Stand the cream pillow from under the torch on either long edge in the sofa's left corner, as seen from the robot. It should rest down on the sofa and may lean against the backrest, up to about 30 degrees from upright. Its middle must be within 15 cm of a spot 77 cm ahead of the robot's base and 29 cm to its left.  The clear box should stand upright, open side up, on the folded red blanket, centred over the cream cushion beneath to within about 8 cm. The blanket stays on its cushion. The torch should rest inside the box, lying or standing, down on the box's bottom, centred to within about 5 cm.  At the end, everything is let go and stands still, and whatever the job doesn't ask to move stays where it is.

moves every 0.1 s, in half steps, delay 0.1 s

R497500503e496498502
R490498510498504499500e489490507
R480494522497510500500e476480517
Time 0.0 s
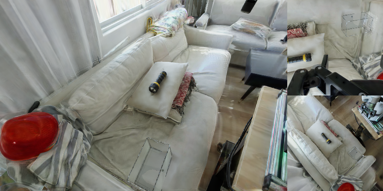C544 R565533355478597496448484416088e676470286

R464492538496518499500e456468529
R449488557493524499500e435454542
R432488574490530497500e412442560
R419494591487536497500e390436576
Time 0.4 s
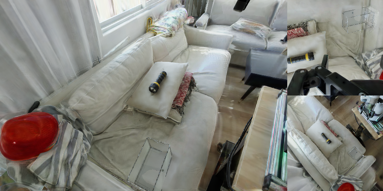C544 R562533359476597497441483421088e673467289

R405502608485540496500e370434590
R395514623484546495500e353438602
R387528640483550492500e339448616
R379544652483554492500e327460628
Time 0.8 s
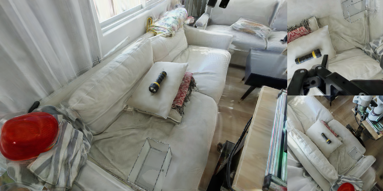C544 R551533373476597497427480435088e659460299

R376564662483556492500e318478639
R376584669485558490500e313498645
R379606675485560490500e312522649
R384626679488560490500e314544650
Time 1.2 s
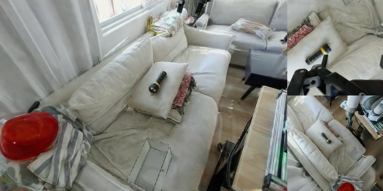C544 R536543394478598497411479459088e636456316

R391646679489562491500e318568651
R399664676489560491500e328590649
R410678669492560491500e339610642
R422690660492558491500e352628635
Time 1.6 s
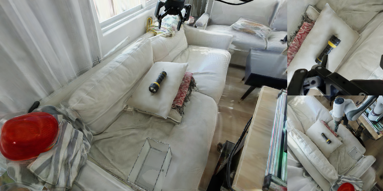C544 R523565418482598498402482489088e613464335

R436698649495556491500e367644626
R447702635496554492500e384654615
R459702621498552493500e400660602
R469698609499548494500e415662589
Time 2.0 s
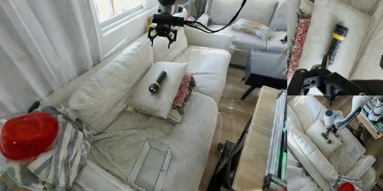C544 R516595437487599500402488517088e595481352

R479688593501544496500e431658575
R484674580501538496500e446652564
R490658566501534496500e458642551
R492636555501530498500e469628542
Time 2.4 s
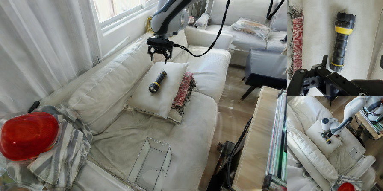C544 R516624447492600502408492537088e585501362

R493612546503526500500e478608531
R493584538502520501500e485586524
R492552529502514501500e490562515
R488524524502508501500e495540509
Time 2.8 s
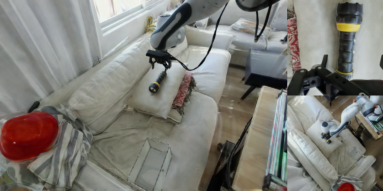C544 R518642452494600503412493548088e582515367

R488506518502506501500
R489498517
R493496512
R494500511
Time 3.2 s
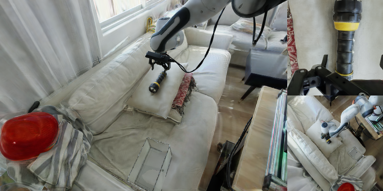C544 R517643453494600504413493549088e581518367

R495502509
R498502506
R499502504
hold
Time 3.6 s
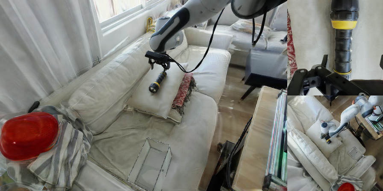C544 R516643454493600505414492550088e581519367

hold
hold
hold
hold
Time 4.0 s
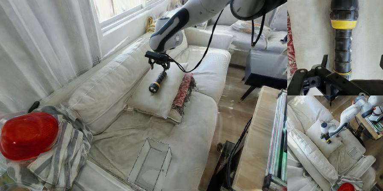C544 R516644455494600504414492550088e581520368

hold
hold
R503530503499500502487
R503560505499500502487
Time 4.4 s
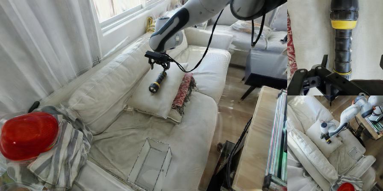C544 R516644455494600504414492551086e581520368

R503564505500500500490
R499574507
R492570507
R487562510
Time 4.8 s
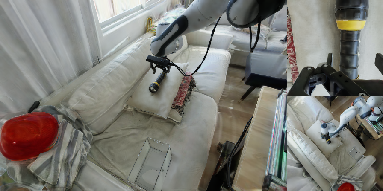C544 R518652454495600502414495551074e581526369

R484554510503498505500
R484542510503500505500
R486534511503500505500
R486528511503500505500
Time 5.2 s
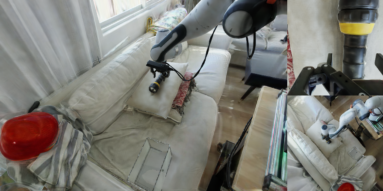C544 R519660454496600502414496551074e581532370

R486524511503500505500
R487522510503500505500
R488522508503500505500
R489520507503500505500
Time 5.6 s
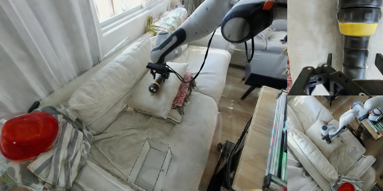C544 R518664454496600502414495550074e581537370

R488516506503500505500
R487514507503500505500
R487508507503502505460
R488506508503502505460
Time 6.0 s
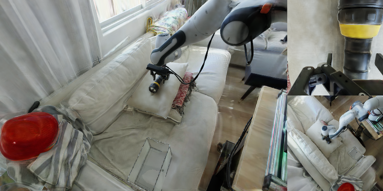C544 R518666454496600502414495550073e581539370

R489504507503500505460
R491502508503500505460
R491502505503500505460
R497506503502500504460
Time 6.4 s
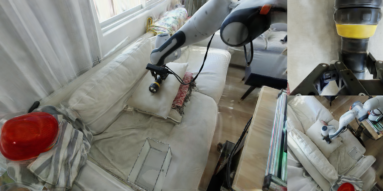C544 R517666455495600503414494550042e581539370

R496506505502500504460
R496506502502500504460
R496504502
R496504502
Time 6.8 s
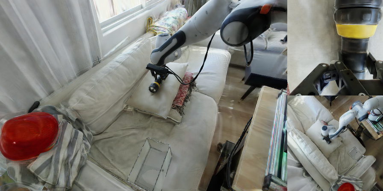C544 R517666455494600503414494551042e581539371

R496504502
R496504502
R497504500
R497504500
R497504500
R497504500
R497504500
R497504500
R497504500
R497504500
R494470482
R491438464
R486416437503498500490
R485396413
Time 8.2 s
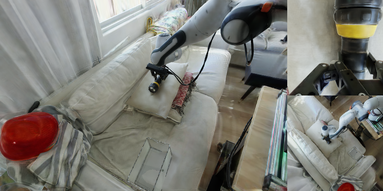C544 R516665455493600504415491551042e581537370

R486398393498498493490
R495408383498500490490
R507426400498500490490
R514446403500500490490
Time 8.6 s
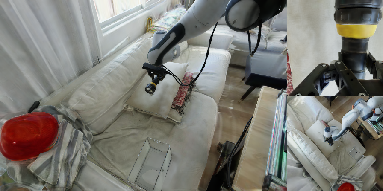C544 R510657442493600504413492549042e577525365

R519460407500500490490
R517468406503502490490
R512470402503500490490
R508468398503500490490
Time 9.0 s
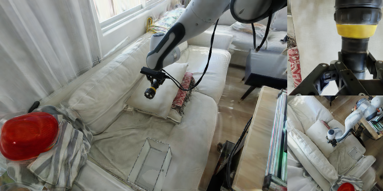C544 R509656429496600504413495549042e573518358

R506466397503500490490
R511462426502500491490
R512462428503500490490
R512462428503500490490
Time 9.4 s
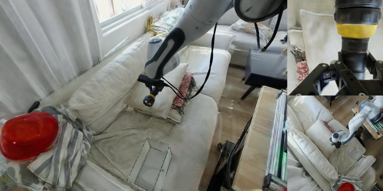C544 R506658415499600504412497548042e570515351

R510464418505500491490
R512464435503500493490
R510466431505500491490
R511466426505500491490
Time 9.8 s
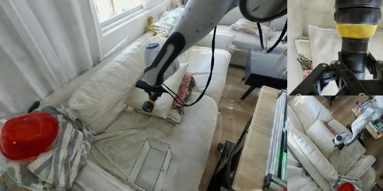C544 R505658404502600504412500548042e567513345

R509466419506500489490
R510464436505498491490
R509464432505498491490
R508464429505498491490
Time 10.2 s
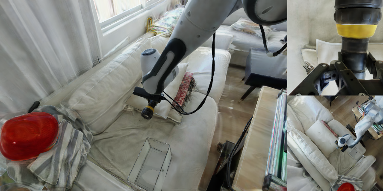C544 R503660392505600504412502548042e565512338

R509464422505498491490
R511464442503500493490
R510464436505500491490
R509464432505500491490
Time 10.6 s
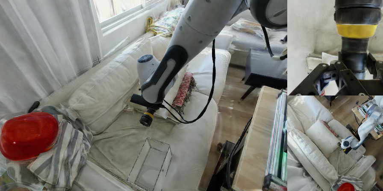C544 R501661381507600505412504547042e563511332

R507466421506498489490
R511464439505498491490
R512466435503498490490
R511466432503500490490
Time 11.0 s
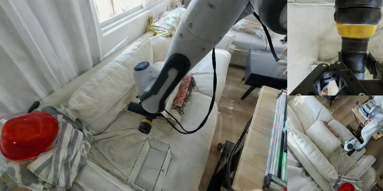C544 R499662370509599506411505546042e562511325

R510468424504500488490
R514466442503500490490
R512470438503500490490
R512474435503500490490
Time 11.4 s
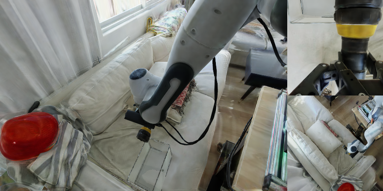C544 R497662360510599506411506546042e561511320

R509478425504500488490
R511476445503500490490
R507482441505498491490
R505488440505498491490
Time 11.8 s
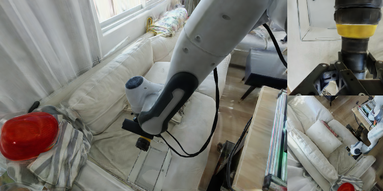C544 R496663347513599506411508545042e560511313

R503494430505500491490
R499500419505500491490
R492504414505500491490
R490506420503500493490
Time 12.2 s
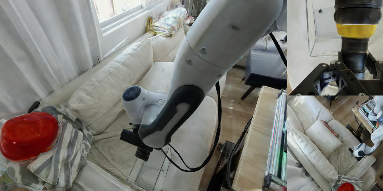C544 R495665336514599507411510545042e560513307

R493500445503500493490
R494498459502500494490
R494494469502500494490
R494492472502500494490
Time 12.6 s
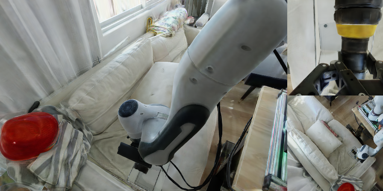C544 R494669325515599507411510545042e559516302

R496490473504500495490
R496488476504500495490
R499486479504500495490
R498486483504500495490
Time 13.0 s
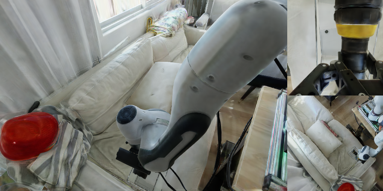C544 R493671320515599507411510545042e559518300

R499484486502500494490
R499484486502500494490
R499484486502500494490
R500482490
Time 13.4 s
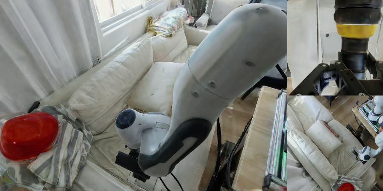C544 R492672318515599507411511545042e559519299

R501480496504500495490
R503480500504500495490
R503478503504502495490
R503478503
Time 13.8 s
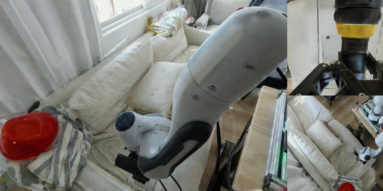C544 R492672316515599507411511545042e559520298

R502476504
R502478504
R503480505
R505482504
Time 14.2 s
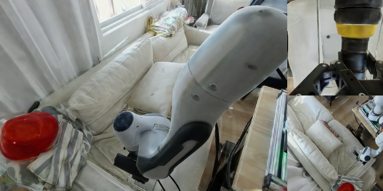C544 R491671316517598508412511546042e559519298

R506486502
R506490499
R507496501
R508500499
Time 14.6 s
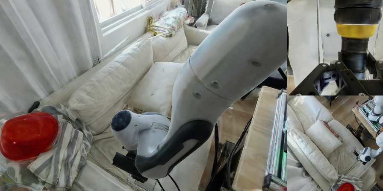C544 R491670317517598508412512546042e559519298

R507500501
R506500499
hold
hold
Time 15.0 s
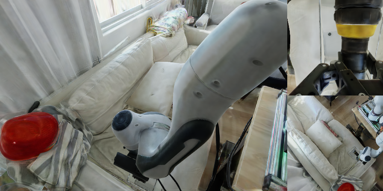C544 R492669317518598508412512546042e560518298

hold
R496502499
R497502500
R497502500
R497502500
R502528501
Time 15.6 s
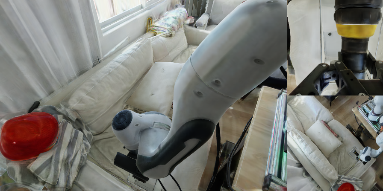C544 R492669317518598508412512546042e560518298

R505554504
R511582506
R511606506
R505590504
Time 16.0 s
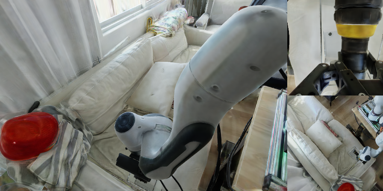C544 R494673317518598509412512545042e559520298

R497596503
R492594504
R487586503
R487584503
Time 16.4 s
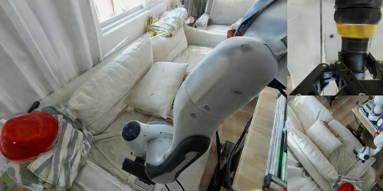C544 R497684318518598510411512545042e558528298

R489578501
R490572500
R490564500
R488552498
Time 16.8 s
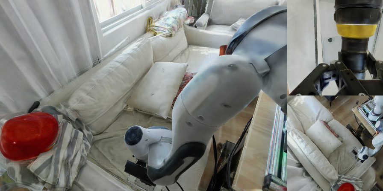C544 R498692319518598510411512544042e557535299

R488546498
R488542498
R490542497
R491544498
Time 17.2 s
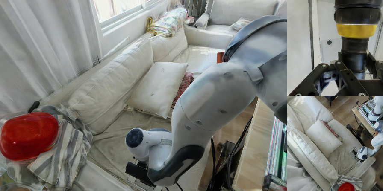C544 R498696319518598510411512544042e557539299

R491544498
R491544498
R491538498
R493532497
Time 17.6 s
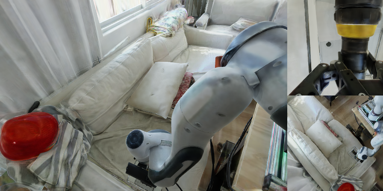C544 R498699319518598510411512544042e557542300

R493528497
R493526497
R493524497
R493524497
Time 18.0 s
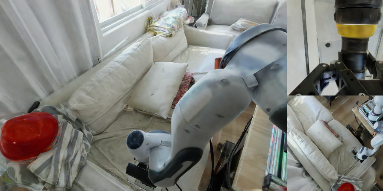C544 R498700319518598510411511544042e557542300

R494522498
R496516499
R497510497
R498502496
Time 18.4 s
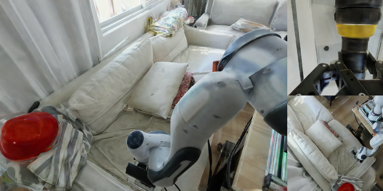C544 R498703319517598509412512546042e557545301

R498498496
R500494497
R501494498
R504496501
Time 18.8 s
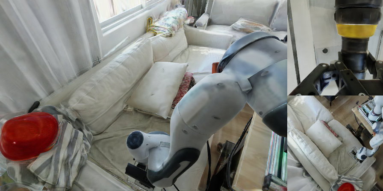C544 R497703319517598508412511546042e557546301

R506496499501498498514
R506496499501498498507
R506496499501498498507
R507496501
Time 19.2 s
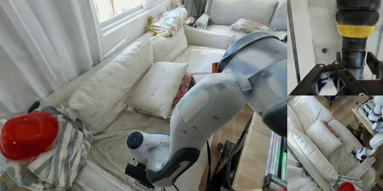C544 R497703319517598508412511546049e557546301

R509498502
R510500503
R510500503
R510500503
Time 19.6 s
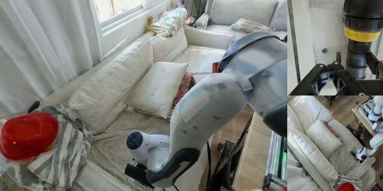C544 R496703319516598508412511545049e557546301

R510500503
R509500502
R502464501
R494430498
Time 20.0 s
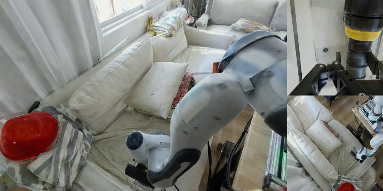C544 R497702319517598509411511545049e557545301

R486396491
R477372487
R482358488
R488354493
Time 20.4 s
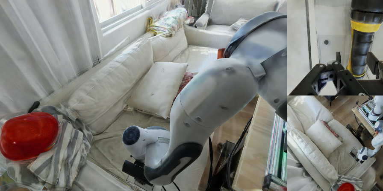C544 R495690319518598509412511545049e557535299

R505352507498500499539
R517350517500500500539
R527346524499498502535
R531344528499498502525
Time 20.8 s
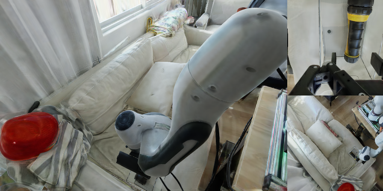C544 R494670320518598509412512546067e560518298

R526384519499498502516
R517426508500498500506
R506466502
R497490500
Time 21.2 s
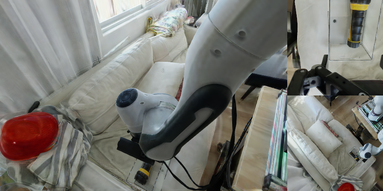C544 R498653323518598507412513546087e565503299

R490500502503496503500
R486500504505496504500
R483500505503498505500
R482500503
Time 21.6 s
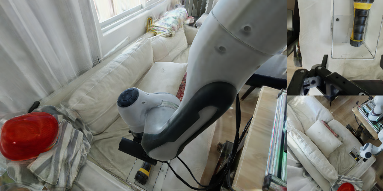C544 R500653323519598508412514545087e565501299

R485500503
R489500501
R492502501
R494502501
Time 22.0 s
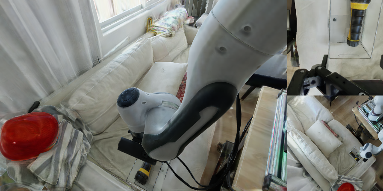C544 R498653323517598509411512544087e565501299

R496502499
hold
hold
hold
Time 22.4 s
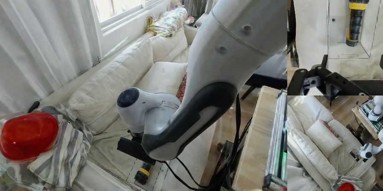C544 R498652323517598509412511545087e565502299

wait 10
R502500501e499500502
R503502505498498499500e499502504
R507504511497498497500e497504510
R509508518493498497500e495506516
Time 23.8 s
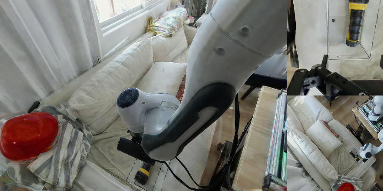C544 R497653323517598509412511546087e565502300

R513512526491496495500e494508523
R516516531487494494500e490510531
R521520535482494493500e491512536
R524524537478494495500e490514541
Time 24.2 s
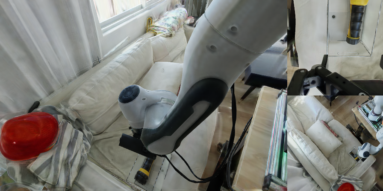C544 R499655328518598507411514544087e564503303

R524526540475492495500e491516546
R527526543474492497500e491516552
R529528544471492497500e492518558
R530530545470492499500e494520562
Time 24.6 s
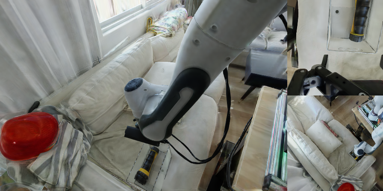C544 R503659336520598498411519541087e563505310

R530530545468492502500e496522566
R532532546465492505500e497522570
R532532546464490509500e499524574
R532532549464490512500e504526578
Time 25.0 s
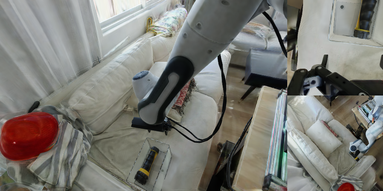C544 R508663344520597484409524535087e562508321

R531532548463492517500e507526580
R529530550464492519500e510528583
R527530550464492525500e516528585
R525528551466492529500e520530586
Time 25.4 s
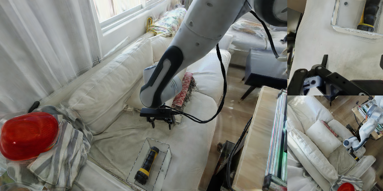C544 R514668354513594469407522528087e563511333

R525528551468494533500e525530587
R524526553470496537500e529530588
R520524555473496543500e535530587
R517522558476498545500e540532587
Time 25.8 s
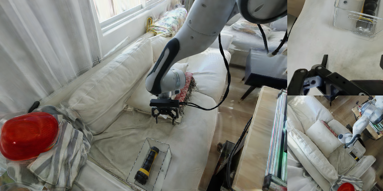C544 R519672363500590455403511523087e568515347

R515520561482500547500e544532585
R515518564485500550500e549532583
R514516565491502552500e554532580
R513514570496504553500e556532577
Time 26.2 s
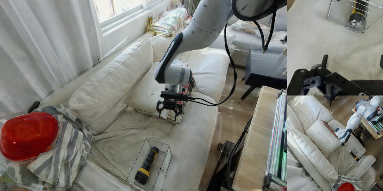C544 R523675372483584448403494523087e574519359

R513512573500506554500e560532572
R515510577506508553500e563532569
R515508579511510553500e565530563
R519506582515512551500e566530558
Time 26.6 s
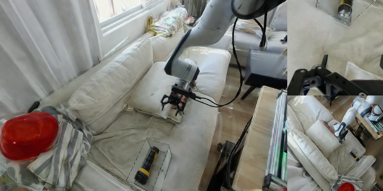C544 R526676386457575449410467527087e584523372

R520506583519512549500e567530554
R523506586522514546500e568530550
R525504587524514543500e566530546
R526504585527516540500e565530540
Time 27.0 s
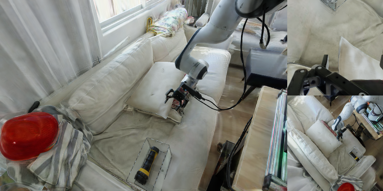C544 R530676400437566459423444529087e595527380

R529504585529516537500e564528536
R530504581530518532500e560526531
R532506578531518528500e558526527
R535506572530518524500e554524523
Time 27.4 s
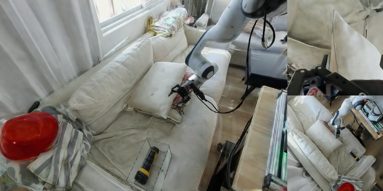C544 R535675413423557473437427526087e606530386

R534506566529516521500e550522520
R533506560529516518500e546520517
R533506555527514514500e541518513
R529506547524514512500e534516509
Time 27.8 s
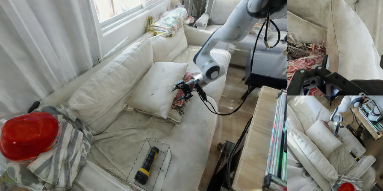C544 R541675425415551488448417520087e615533390

R525508539522512508500e528514507
R520508529519510505500e519512505
R515510520515508504500e513510503
R510510510512506502500e504510501
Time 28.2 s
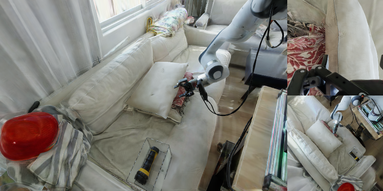C544 R545674432412547498453413515087e620534391

R506512502507504501500e500508500
R501512496
R501512493
R501512493
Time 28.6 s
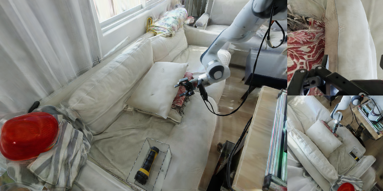C544 R546674434411546500454412514087e622535392

R501514493
R502512491
R502510491
R502506494
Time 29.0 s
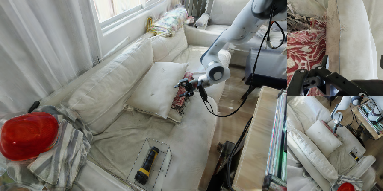C544 R546675433411546502455412513087e622536392

hold
hold
hold
hold
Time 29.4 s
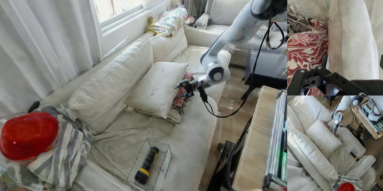C544 R546676433411546502454412513087e621536391

R502496501
R500494503
R500494503
R500494503
R500496500
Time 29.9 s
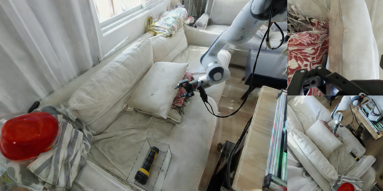C544 R546676433412547502454412512087e621536391

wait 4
R498504499
R494510501
R494512501
R492516504
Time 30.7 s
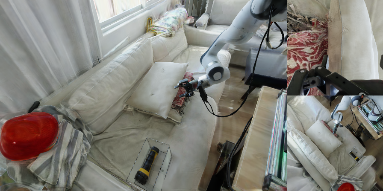C544 R545676433412547502454412512087e620536391

R489522507500498500500
R491524508
R488528511
R487532510
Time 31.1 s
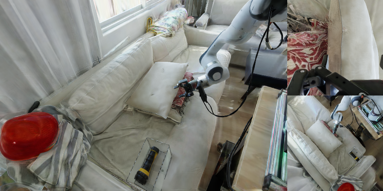C544 R544676433412547501453412512087e620536391

R490532510
R491536508
R492536509
R494532508
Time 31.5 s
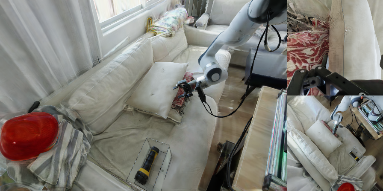C544 R543678433412547501453412512087e619538391

R494534508
R497534507
R497536507
R498538506
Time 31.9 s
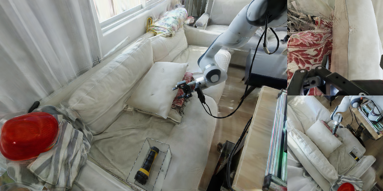C544 R543680434412547501453412512087e618541391

R498538506
R498540506
R496540505
R500500500
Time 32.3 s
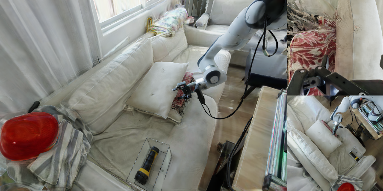C544 R543682434412547501454412512087e618543391

hold
R501498498
hold
R494506501
R489512501
R482512506
R477512510
R473512514
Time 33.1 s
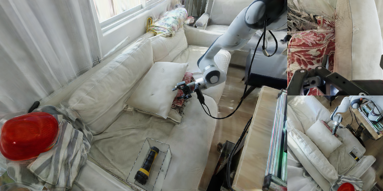C544 R542681434411546501454412512087e618543390

R472514516
R473516517
R475520518
R475522518
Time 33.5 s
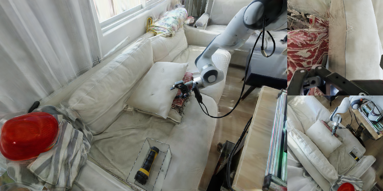C544 R538680435411546500454412512087e616543390

R472522521
R471520523
R470518524
R469514526
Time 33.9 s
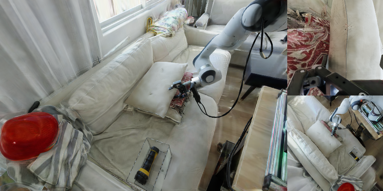C544 R535681436411546500454412512087e614544389

R467510525502500501500
R466504526503500505500
R466500526504500508500
R470490530506500512500
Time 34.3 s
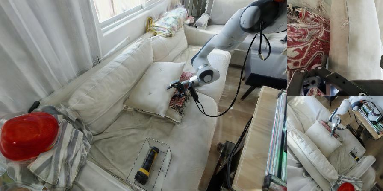C544 R533681438412547500454412511088e612545389

R474480535507500516500
R476470542508500519500
R478462546510500523500e514526501
R480458550511500524500e519526502
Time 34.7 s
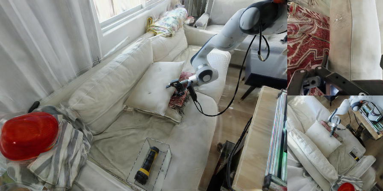C544 R530678440410543500457410510088e613546389

R484458551512502523500
R487462551512502523500
R490464551514502521500
R489466548514502521500
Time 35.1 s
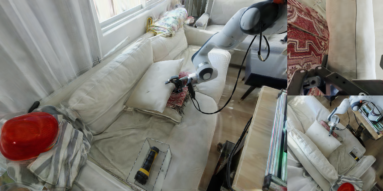C544 R528672444406535501465407507088e614547389

R492468548514502521500
R490476544513504519500
R489484540510504516500
R488490537510504513500
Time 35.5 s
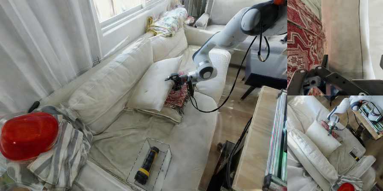C544 R527667448404529501471404504088e615548389

R485496534508504512500
R484498533508504512500
R486498530508504509500
R490500525507502508500
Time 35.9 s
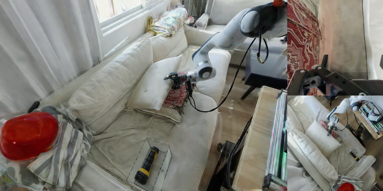C544 R525667450404526502474404503088e615550389

R494500523507502508500
R492500522507502508500
R492500522507502508500
R494500521505502507500
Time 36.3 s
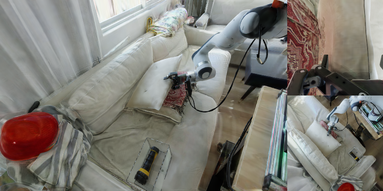C544 R525667450403526502474403502088e615551389

R494500521505502507500
R494500521505502507500
R494500521505502507500
R495500519505502507460
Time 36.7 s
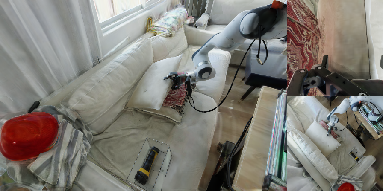C544 R525667450403525502475403502088e615551389

R495498519506502505460
R493496518506502505460
R489494517506502505460
R489492517506502505460
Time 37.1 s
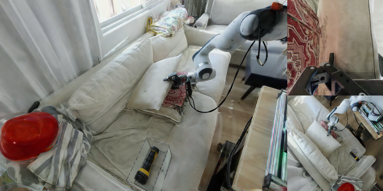C544 R526668451403525503475403502069e615552389

R487490516506502505460
R487490516506502505460
R487490516506502505490
R487490516506502505490
R487490516505500504490
R487490516505500504490
R487490516505502504490
R487490516505502504490
R487490516505502504490
R487490516505502504490
R487490516505502504490
R487490516505502504490
R487490516505502504490
R487490516505502504490
R506490502505502504490
R526490487505502504490
R540476479503500503490
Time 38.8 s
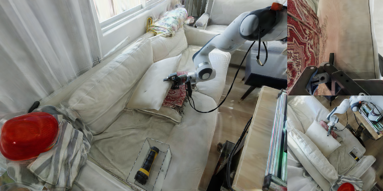C544 R526668451403524503476403502069e616552389

R555462470501500498490
R560442467496500492490
R560424464493498487490
R537406461491498480490
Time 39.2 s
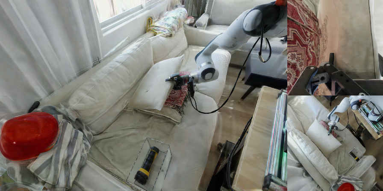C544 R529667449403524504476403503069e618550390

R514392457487498474490
R488380452484500469490
R469372446479500465490
R455370438478502464490
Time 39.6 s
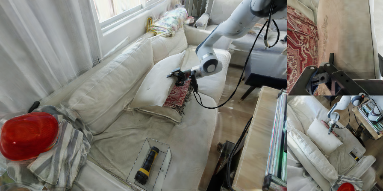C544 R531657446406533503468406509069e618533391

R452372433478504464490
R448386424479504465490
R446398420480506468490
R450416421483506473490
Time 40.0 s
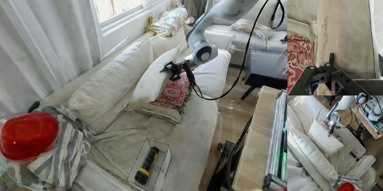C544 R520642439412548498453414519069e610513385

R455430428485506477490
R460440434486506479490
R463444441488506480490
R463444444488504480490
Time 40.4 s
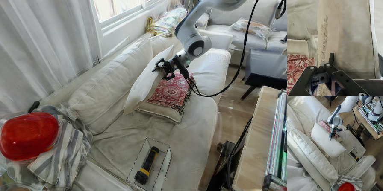C544 R507632427418558495443422528069e602502376

R460444444489504481490
R458446443491502480490
R457448442491502480490
R457450442492500478490
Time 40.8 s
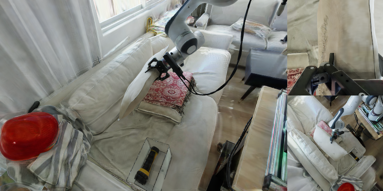C544 R497627418423563491438429534069e596498370

R456454444492500478490
R454456445494500479490
R453460449495502481490
R451464453495502481490
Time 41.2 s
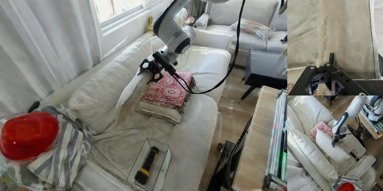C544 R487623407429569486431437537069e591495364

R448468456496500479490
R447472457498500480490
R446474459498500480490
R443474459498500480490
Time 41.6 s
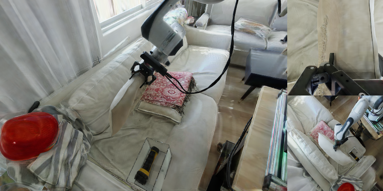C544 R477621396436574480425446538069e585495357

R442478461497500482490
R439480458497500482490
R437482457495498483490
R439486464495498483490
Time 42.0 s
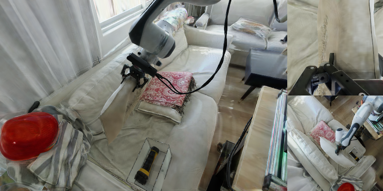C544 R468619385444579477420454538069e579495350

R454490481497500487490
R461492491498500490490
R467492496499500492490
R472492500498500493490
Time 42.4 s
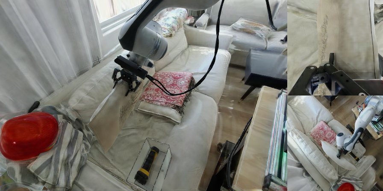C544 R460619377449582474416460538069e574498345

R473490501498500493490
R475488503499500494490
R479488506
R481488508501502496490
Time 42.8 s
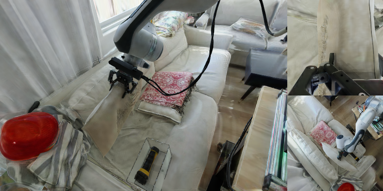C544 R457619374452583472415464538069e572500343

R482488509
R484488510499500494490
R484488510
R489488514
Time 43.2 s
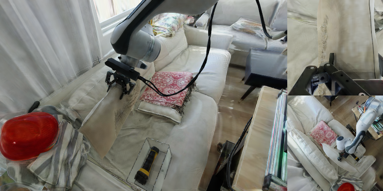C544 R454619372453584471414465538069e571501342

R493490518
R496490520
R500490523
R500488523
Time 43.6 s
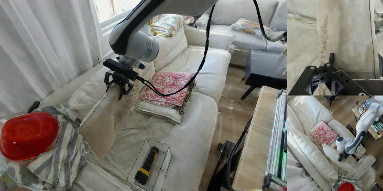C544 R453619371454584470414466538069e570502341

R499488520
R499488517
R500492510
R500496503
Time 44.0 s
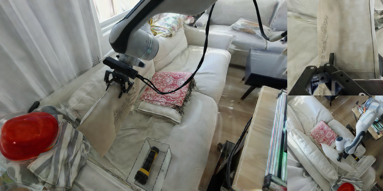C544 R453618374454584471414466538069e570502342

hold
hold
hold
hold
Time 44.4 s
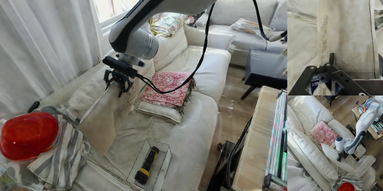C544 R453617374454584471414466538069e570502342

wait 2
R493526492
R483554483497498497490
R481554482
R471570482
R466580485497500497490
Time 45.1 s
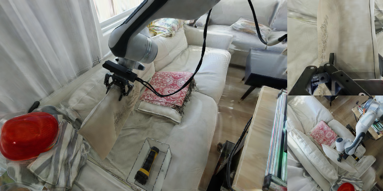C544 R453621372456585470413468538069e569505341

R468562492
R467566499
R471566505497500497490
R472556509
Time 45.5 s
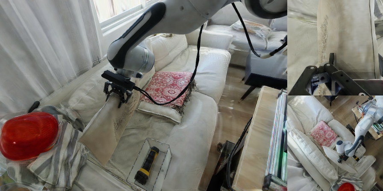C544 R450632369458585469412470538069e565514341

R474554510
R477550510498502499490
R478544508
R481534505
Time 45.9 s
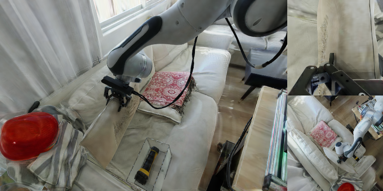C544 R449640370459586468412472538069e564522342

R482528506498500499490
R483524505
R485522506
R487524507
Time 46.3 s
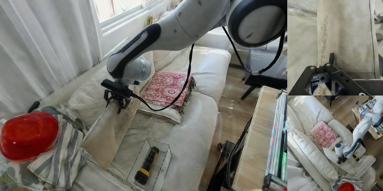C544 R448644370460586468411474538069e563527342

R488524506
R488524506498502499490
R489518504
R489512504
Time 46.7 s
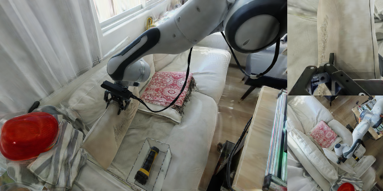C544 R447647370461586468411474538069e562531342

R493510502
R495510503
R496510502
R496510502
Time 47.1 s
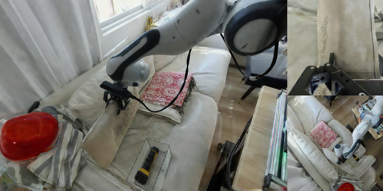C544 R446647370461586468411474539069e562532342

R496510502
R499508502
R500506503
R502504501
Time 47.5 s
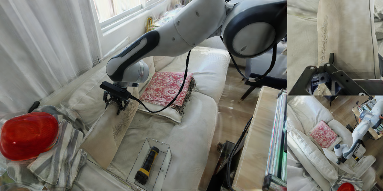C544 R446648370461586468411474539069e562533342

hold
R497502500499500502519
R493502499499500502519
R485498503501500506519
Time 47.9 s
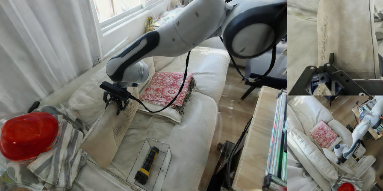C544 R445648370461586467411474539072e562534342

R479494504502500507512
R479494504502500510500
R485498503502500507500
R485500503502500510500
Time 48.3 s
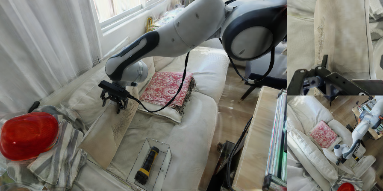C544 R443646371459586468412473539088e562535342

R483502502504500511500
R481500505504500514500
R479500504504500514500
R485502503504500511500
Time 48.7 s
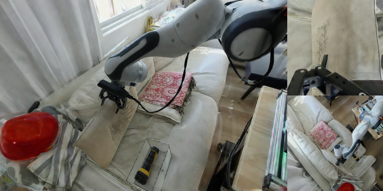C544 R441646372457585469413469539088e562536342

R490502500502500510500
R493504499502500507500
R496504499502498507500
R496504499502498507500
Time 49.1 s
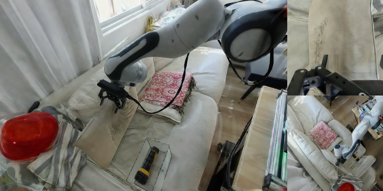C544 R440645372455584470414468539088e562537342

R497504497501498506500
R498504499
R500504497
hold
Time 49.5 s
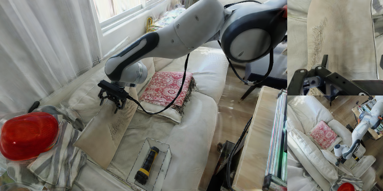C544 R439646372454583470414466538088e562537343

hold
hold
R511480496
R523462493
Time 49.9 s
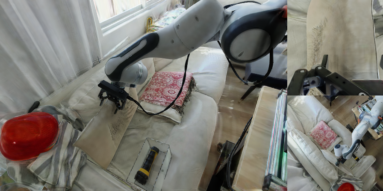C544 R439646372453583470414465538088e562537343

R529432490
R534404486
R548388482
R563386476
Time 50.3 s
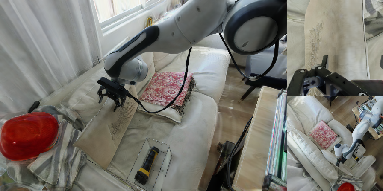C544 R439639372451582470415463538088e563530342

R592416469
R614448461501500493500
R617474461501500493500
R623492453500500490500
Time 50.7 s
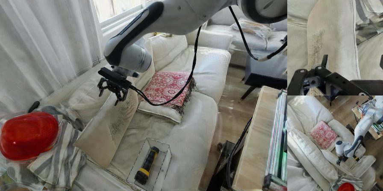C544 R445628370450582471416462538088e565514342

R624498446500500487500
R605496453500500487500
R600500447503502484492
R595506443504502483492
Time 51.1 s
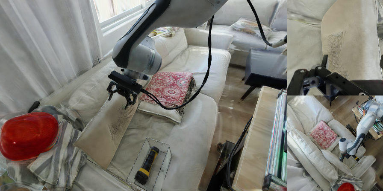C544 R458630364454584471414466538086e569504340

R592510438505504481495
R589518431506504477494
R586522428507506472494
R585526430508508468495
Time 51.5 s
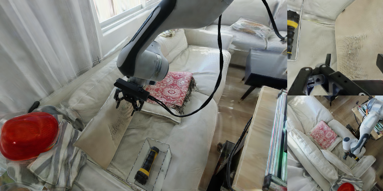C544 R467634355460587472412472538076e569500336

R573516448509508474500
R570518451509508474493
R572520450510508472493
R574522450510508469495
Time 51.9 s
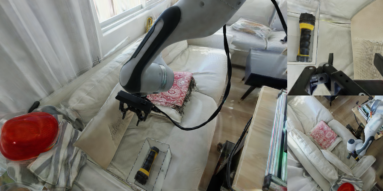C544 R474640345470592475410481539068e568498327

R577526444510508469494
R576528441511508468494
R575528442510508469500
R574532444511508468493
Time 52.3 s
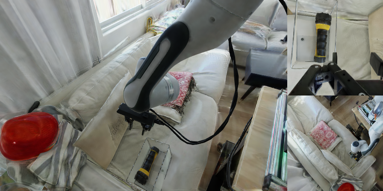C544 R482645335481596480409491541059e566498318

R574536444509510466493
R571538447509510466495
R571540447509508466488
R571542447509508466488
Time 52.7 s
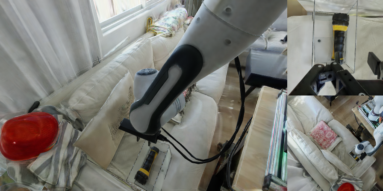C544 R490651324494598484410502543051e565500308

R569540450511508468491
R566548456510508469500
R559550463510508472500
R551550472509508476500
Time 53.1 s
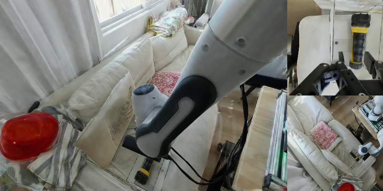C544 R499659314506599486412512546040e564504299

R536536488508506481500
R524534499507504485500
R518530507506504489500
R514528509505504491500
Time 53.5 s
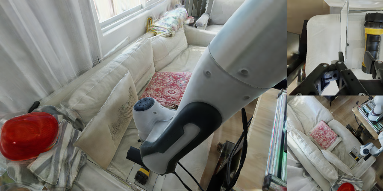C544 R504666309513599488413517547040e563508295

R514526509505504491500
R512522504503504493500
R509518502503504493500
R508516499502504494500
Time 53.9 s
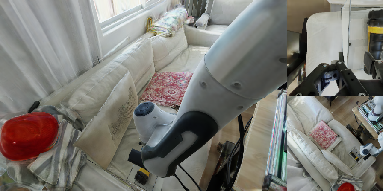C544 R505670310514598489414518547040e562512294

R508514499502504494500
R508514499502504494500
R507510501502504494500
R506506502503504497500
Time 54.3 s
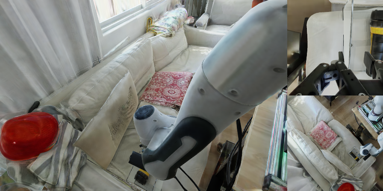C544 R506673309515598489414519547040e561514294

R505502504503504497500
R503498505503504497500
R502496504503506497500
R502496504503506497500
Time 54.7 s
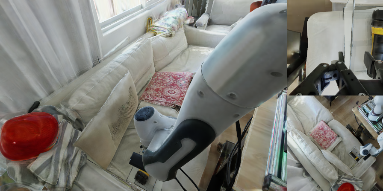C544 R506674309516598489414519547040e561515294

R503496505
R503496505
R503496505
R505496504
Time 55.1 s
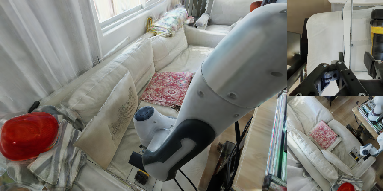C544 R506674309516598490415519550040e561515294

R503498503
hold
hold
hold
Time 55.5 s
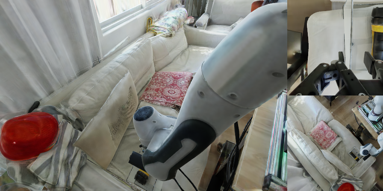C544 R507674309517598490415519550040e561515293

hold
R504526495498498499500
R503548493
R503556493
R505562491
R502560491
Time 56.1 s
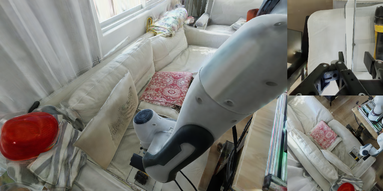C544 R508678309519598491415521549040e560518293

R498554490
R493546492
R491538492498502506500
R489530494498502506500
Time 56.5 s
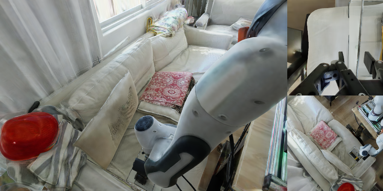C544 R510684308521597491415522548040e559524292

R489526494497502507484
R489526494497504507484
R492528494497504507488
R492528494497504507500
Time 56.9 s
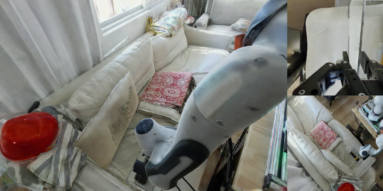C544 R510687308521597492415522547025e559527292

R491524495497504507500
R489518494497504507500
R488512496497504507500
R488510496497504507500
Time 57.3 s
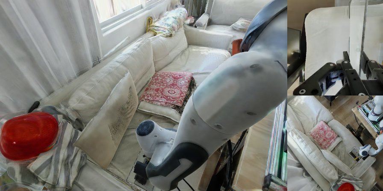C544 R510689308521597492415522547024e559528292

R488508496497504507500
R491508495497504507500
R493508497496502505500
R496506499
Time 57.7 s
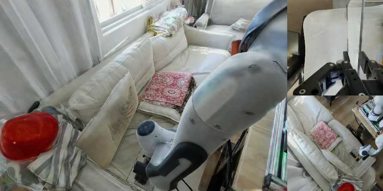C544 R509690308519598491415521549024e559529293

R497504500
hold
hold
hold
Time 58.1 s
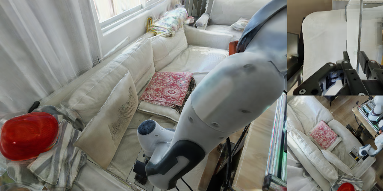C544 R509691308518598490415520549024e558529294

R501498498500500500476
R501498498500500500476
R502498501500500500480
R502498501500500500490
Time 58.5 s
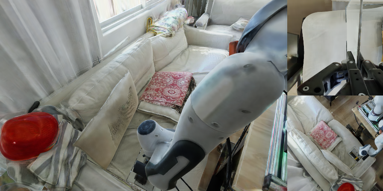C544 R509691307518598490415520548010e558529294

R503498500501500498495
R503498500501500498495
R503498500501500498495
hold
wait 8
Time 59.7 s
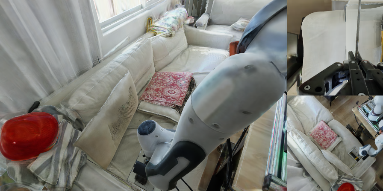C544 R509691307517598490415520548005e558529294

hold
R503470503
R504442508
R506400521
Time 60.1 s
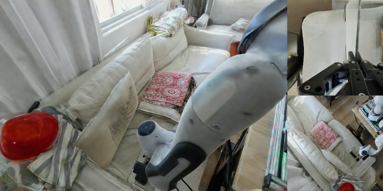C544 R509690307518598491415520548005e559528293

R508360532
R509328540
R506352531
R512346530
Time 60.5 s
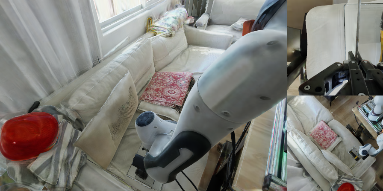C544 R510681311519598492415521549005e560521292

R515388517495496503495
R516422513
R512450504497494503495
R507468503
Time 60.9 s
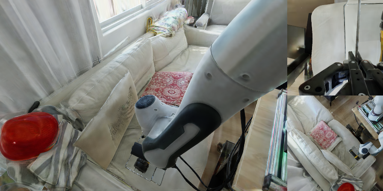C544 R510666314518598490416521550005e564508293

R502474504
R496472505500494503495
R493472505
R492476504
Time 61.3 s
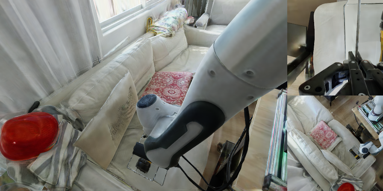C544 R512664314519598490416522549005e564506293

R495484503
R497494503
R499502504
R499508504
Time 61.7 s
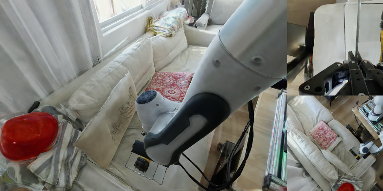C544 R511661314518598490415521548005e566503293

R499508504
R497508503
R496508502
R502502530
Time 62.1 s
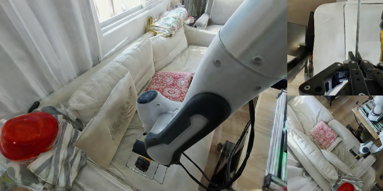C544 R512661315518598490415521548005e566503294

R510496557
R519490582
R518488574
R521484576
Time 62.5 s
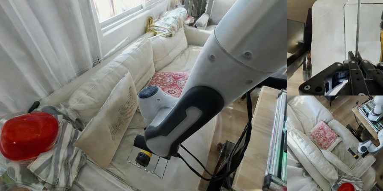C544 R512661320518598490415520548005e565503296

R522478572
R524474576
R519474556
R519472559
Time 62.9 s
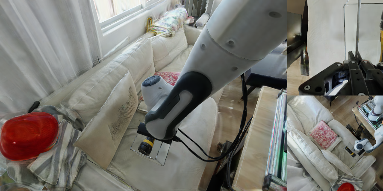C544 R516660335518598491415520548005e564503301

R521472563
R523472573
R520474558
R522476562
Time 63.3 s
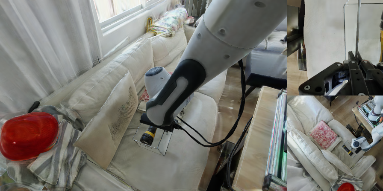C544 R518658347518598492415519548005e564501306

R524476563
R526476570
R520478555
R520478558
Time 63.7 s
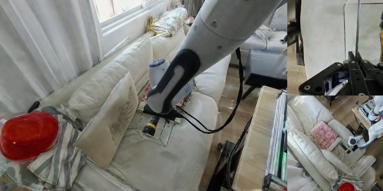C544 R522656358517598493415519548005e564501311

R518478561
R517478571
R510480557
R508484563
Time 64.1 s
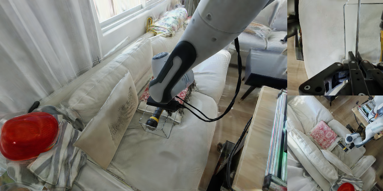C544 R526655369518598493415519549005e565501316

R509486569
R510488577496498502495
R505492563
R507496568
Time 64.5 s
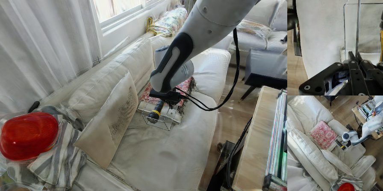C544 R529653380517598492415519548005e565501322

R508500573
R510502583
R505504571
R506504575
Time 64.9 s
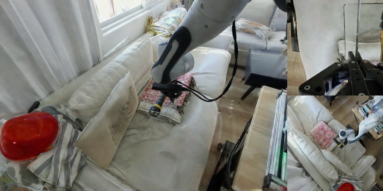C544 R532652389516598492414518548005e566501327

R505506579
R508506586497496497495
R502506571
R504506575
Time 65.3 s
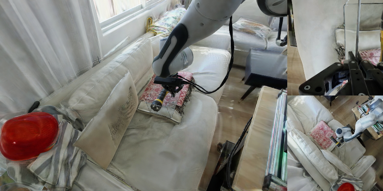C544 R536652402516598492414518548005e566504333

R505506579
R506506587
R503506572
R504508578498498499495
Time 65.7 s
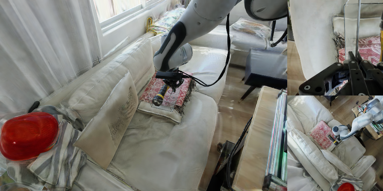C544 R539652413516598492414518548005e567507339

R504508581
R506508587
R502508571
R502508577
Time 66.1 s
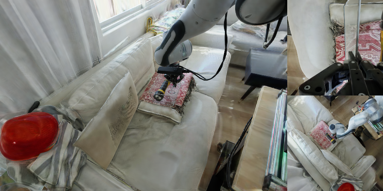C544 R542652425516598493414517548005e568511345

R504508581498496499495
R505508589
R501508572
R504510575
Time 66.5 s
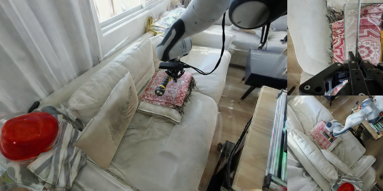C544 R545652437516599494414517548005e570515352

R503514579497496497495
R504516588497494497495
R499516571497494497495
R499528568
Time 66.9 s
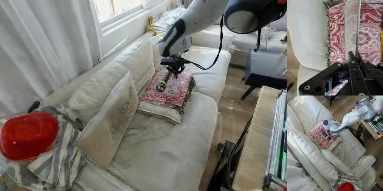C544 R548652448516599494414517547005e573521358

R497538562
R492536545
R488548531
R485552519
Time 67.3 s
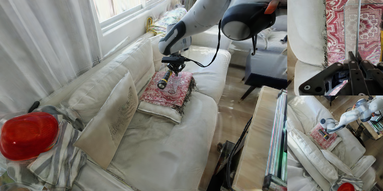C544 R551655457516599494413517547005e576528364

R481552511
R481548505
R479542501
R478536498
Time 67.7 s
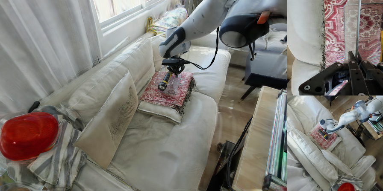C544 R551661459517598495413518546005e577534366

R477530497
R477530494
R477530494495502503495
R478530492495504503495
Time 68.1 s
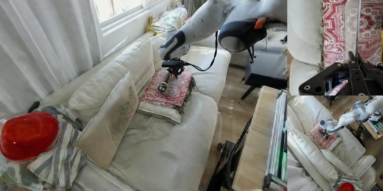C544 R551664460518598495412518544005e578538367

R478526492495504503495
R478520492496504502495
R478516492496504502495
R478514490496504502495
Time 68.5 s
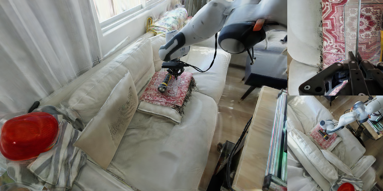C544 R551666460517598495412518544005e579539368

R479514491496504502495
R480514489496504502495
R482514491
R486512491
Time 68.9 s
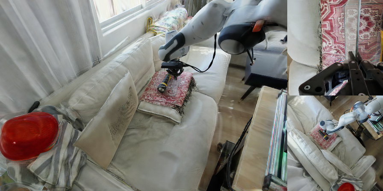C544 R550666460517598494413518546005e579540368

R489510494
R494510495
R495508496
R498508496
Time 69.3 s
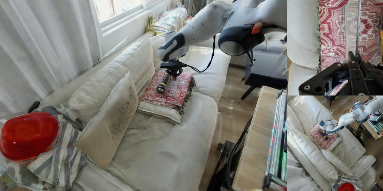C544 R549666459517598493413518546005e579542368

R498508499500498500517
R497508500500498500517
R496494502500498500523
R499480504500500500513
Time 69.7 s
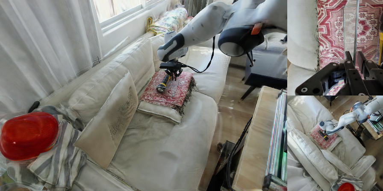C544 R548667459516598493413517546021e579542368

R498444506498500499520
R495414506498500499515
R495382506498500496529
R493362502498500496519
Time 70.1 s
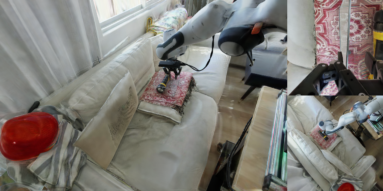C544 R546664461515599494412516545043e579542368

R495356496498500496535
R501356493498500496527
R514398486497500495517
R524438480496500492507
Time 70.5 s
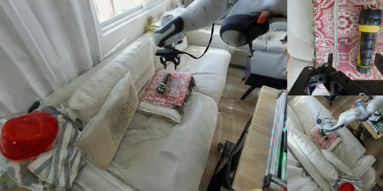C544 R540644464513599494412514546077e578532367

R532472480496500492500
R536490481498500490500
R535494482499498492500
R531490484499498492500
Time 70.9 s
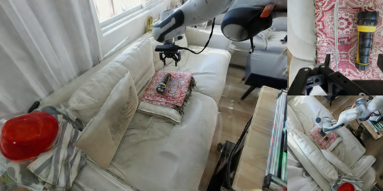C544 R540639463513599493413515546080e578528366

R526488487501498493500
R522492489
R522498492
R518506497
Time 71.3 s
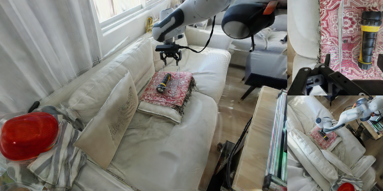C544 R541637462516598493412518545080e577526365

R513510500
R506508502
R499506504
R495502503
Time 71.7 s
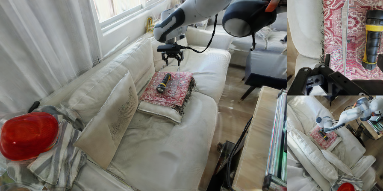C544 R544638461517598493413518545080e577524364

R493502502
R493502502
R493502502
R496502502
R496502502
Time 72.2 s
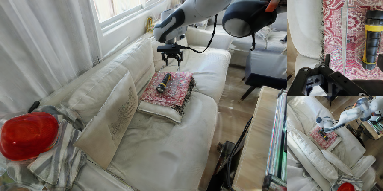C544 R543638461517598493413518545080e577524364

R497502503
R497502503
R497502503
R497502503
R497502503
hold
R500504503
R502504501
R502504501
hold
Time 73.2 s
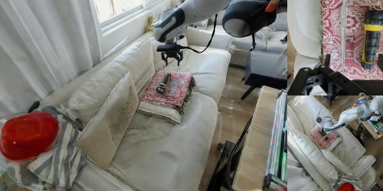C544 R543638462516598493413518545080e577525364

hold
hold
hold
hold
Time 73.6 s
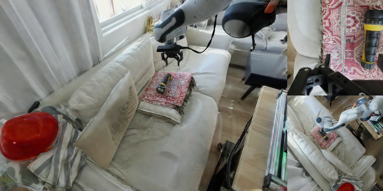C544 R543638462517598493412518545080e577525365

hold
hold
hold
hold
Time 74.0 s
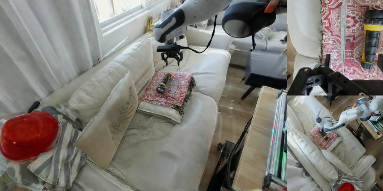C544 R543638462517598493412518545080e577525365

hold
hold
hold
hold
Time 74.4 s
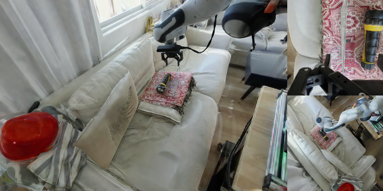C544 R543638462517598493413518545080e577525365

hold
hold
hold
hold
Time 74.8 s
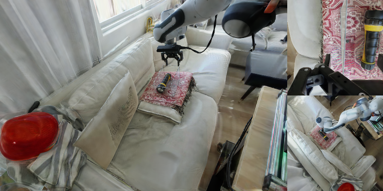C544 R543638462517598493413518545080e577525365

done
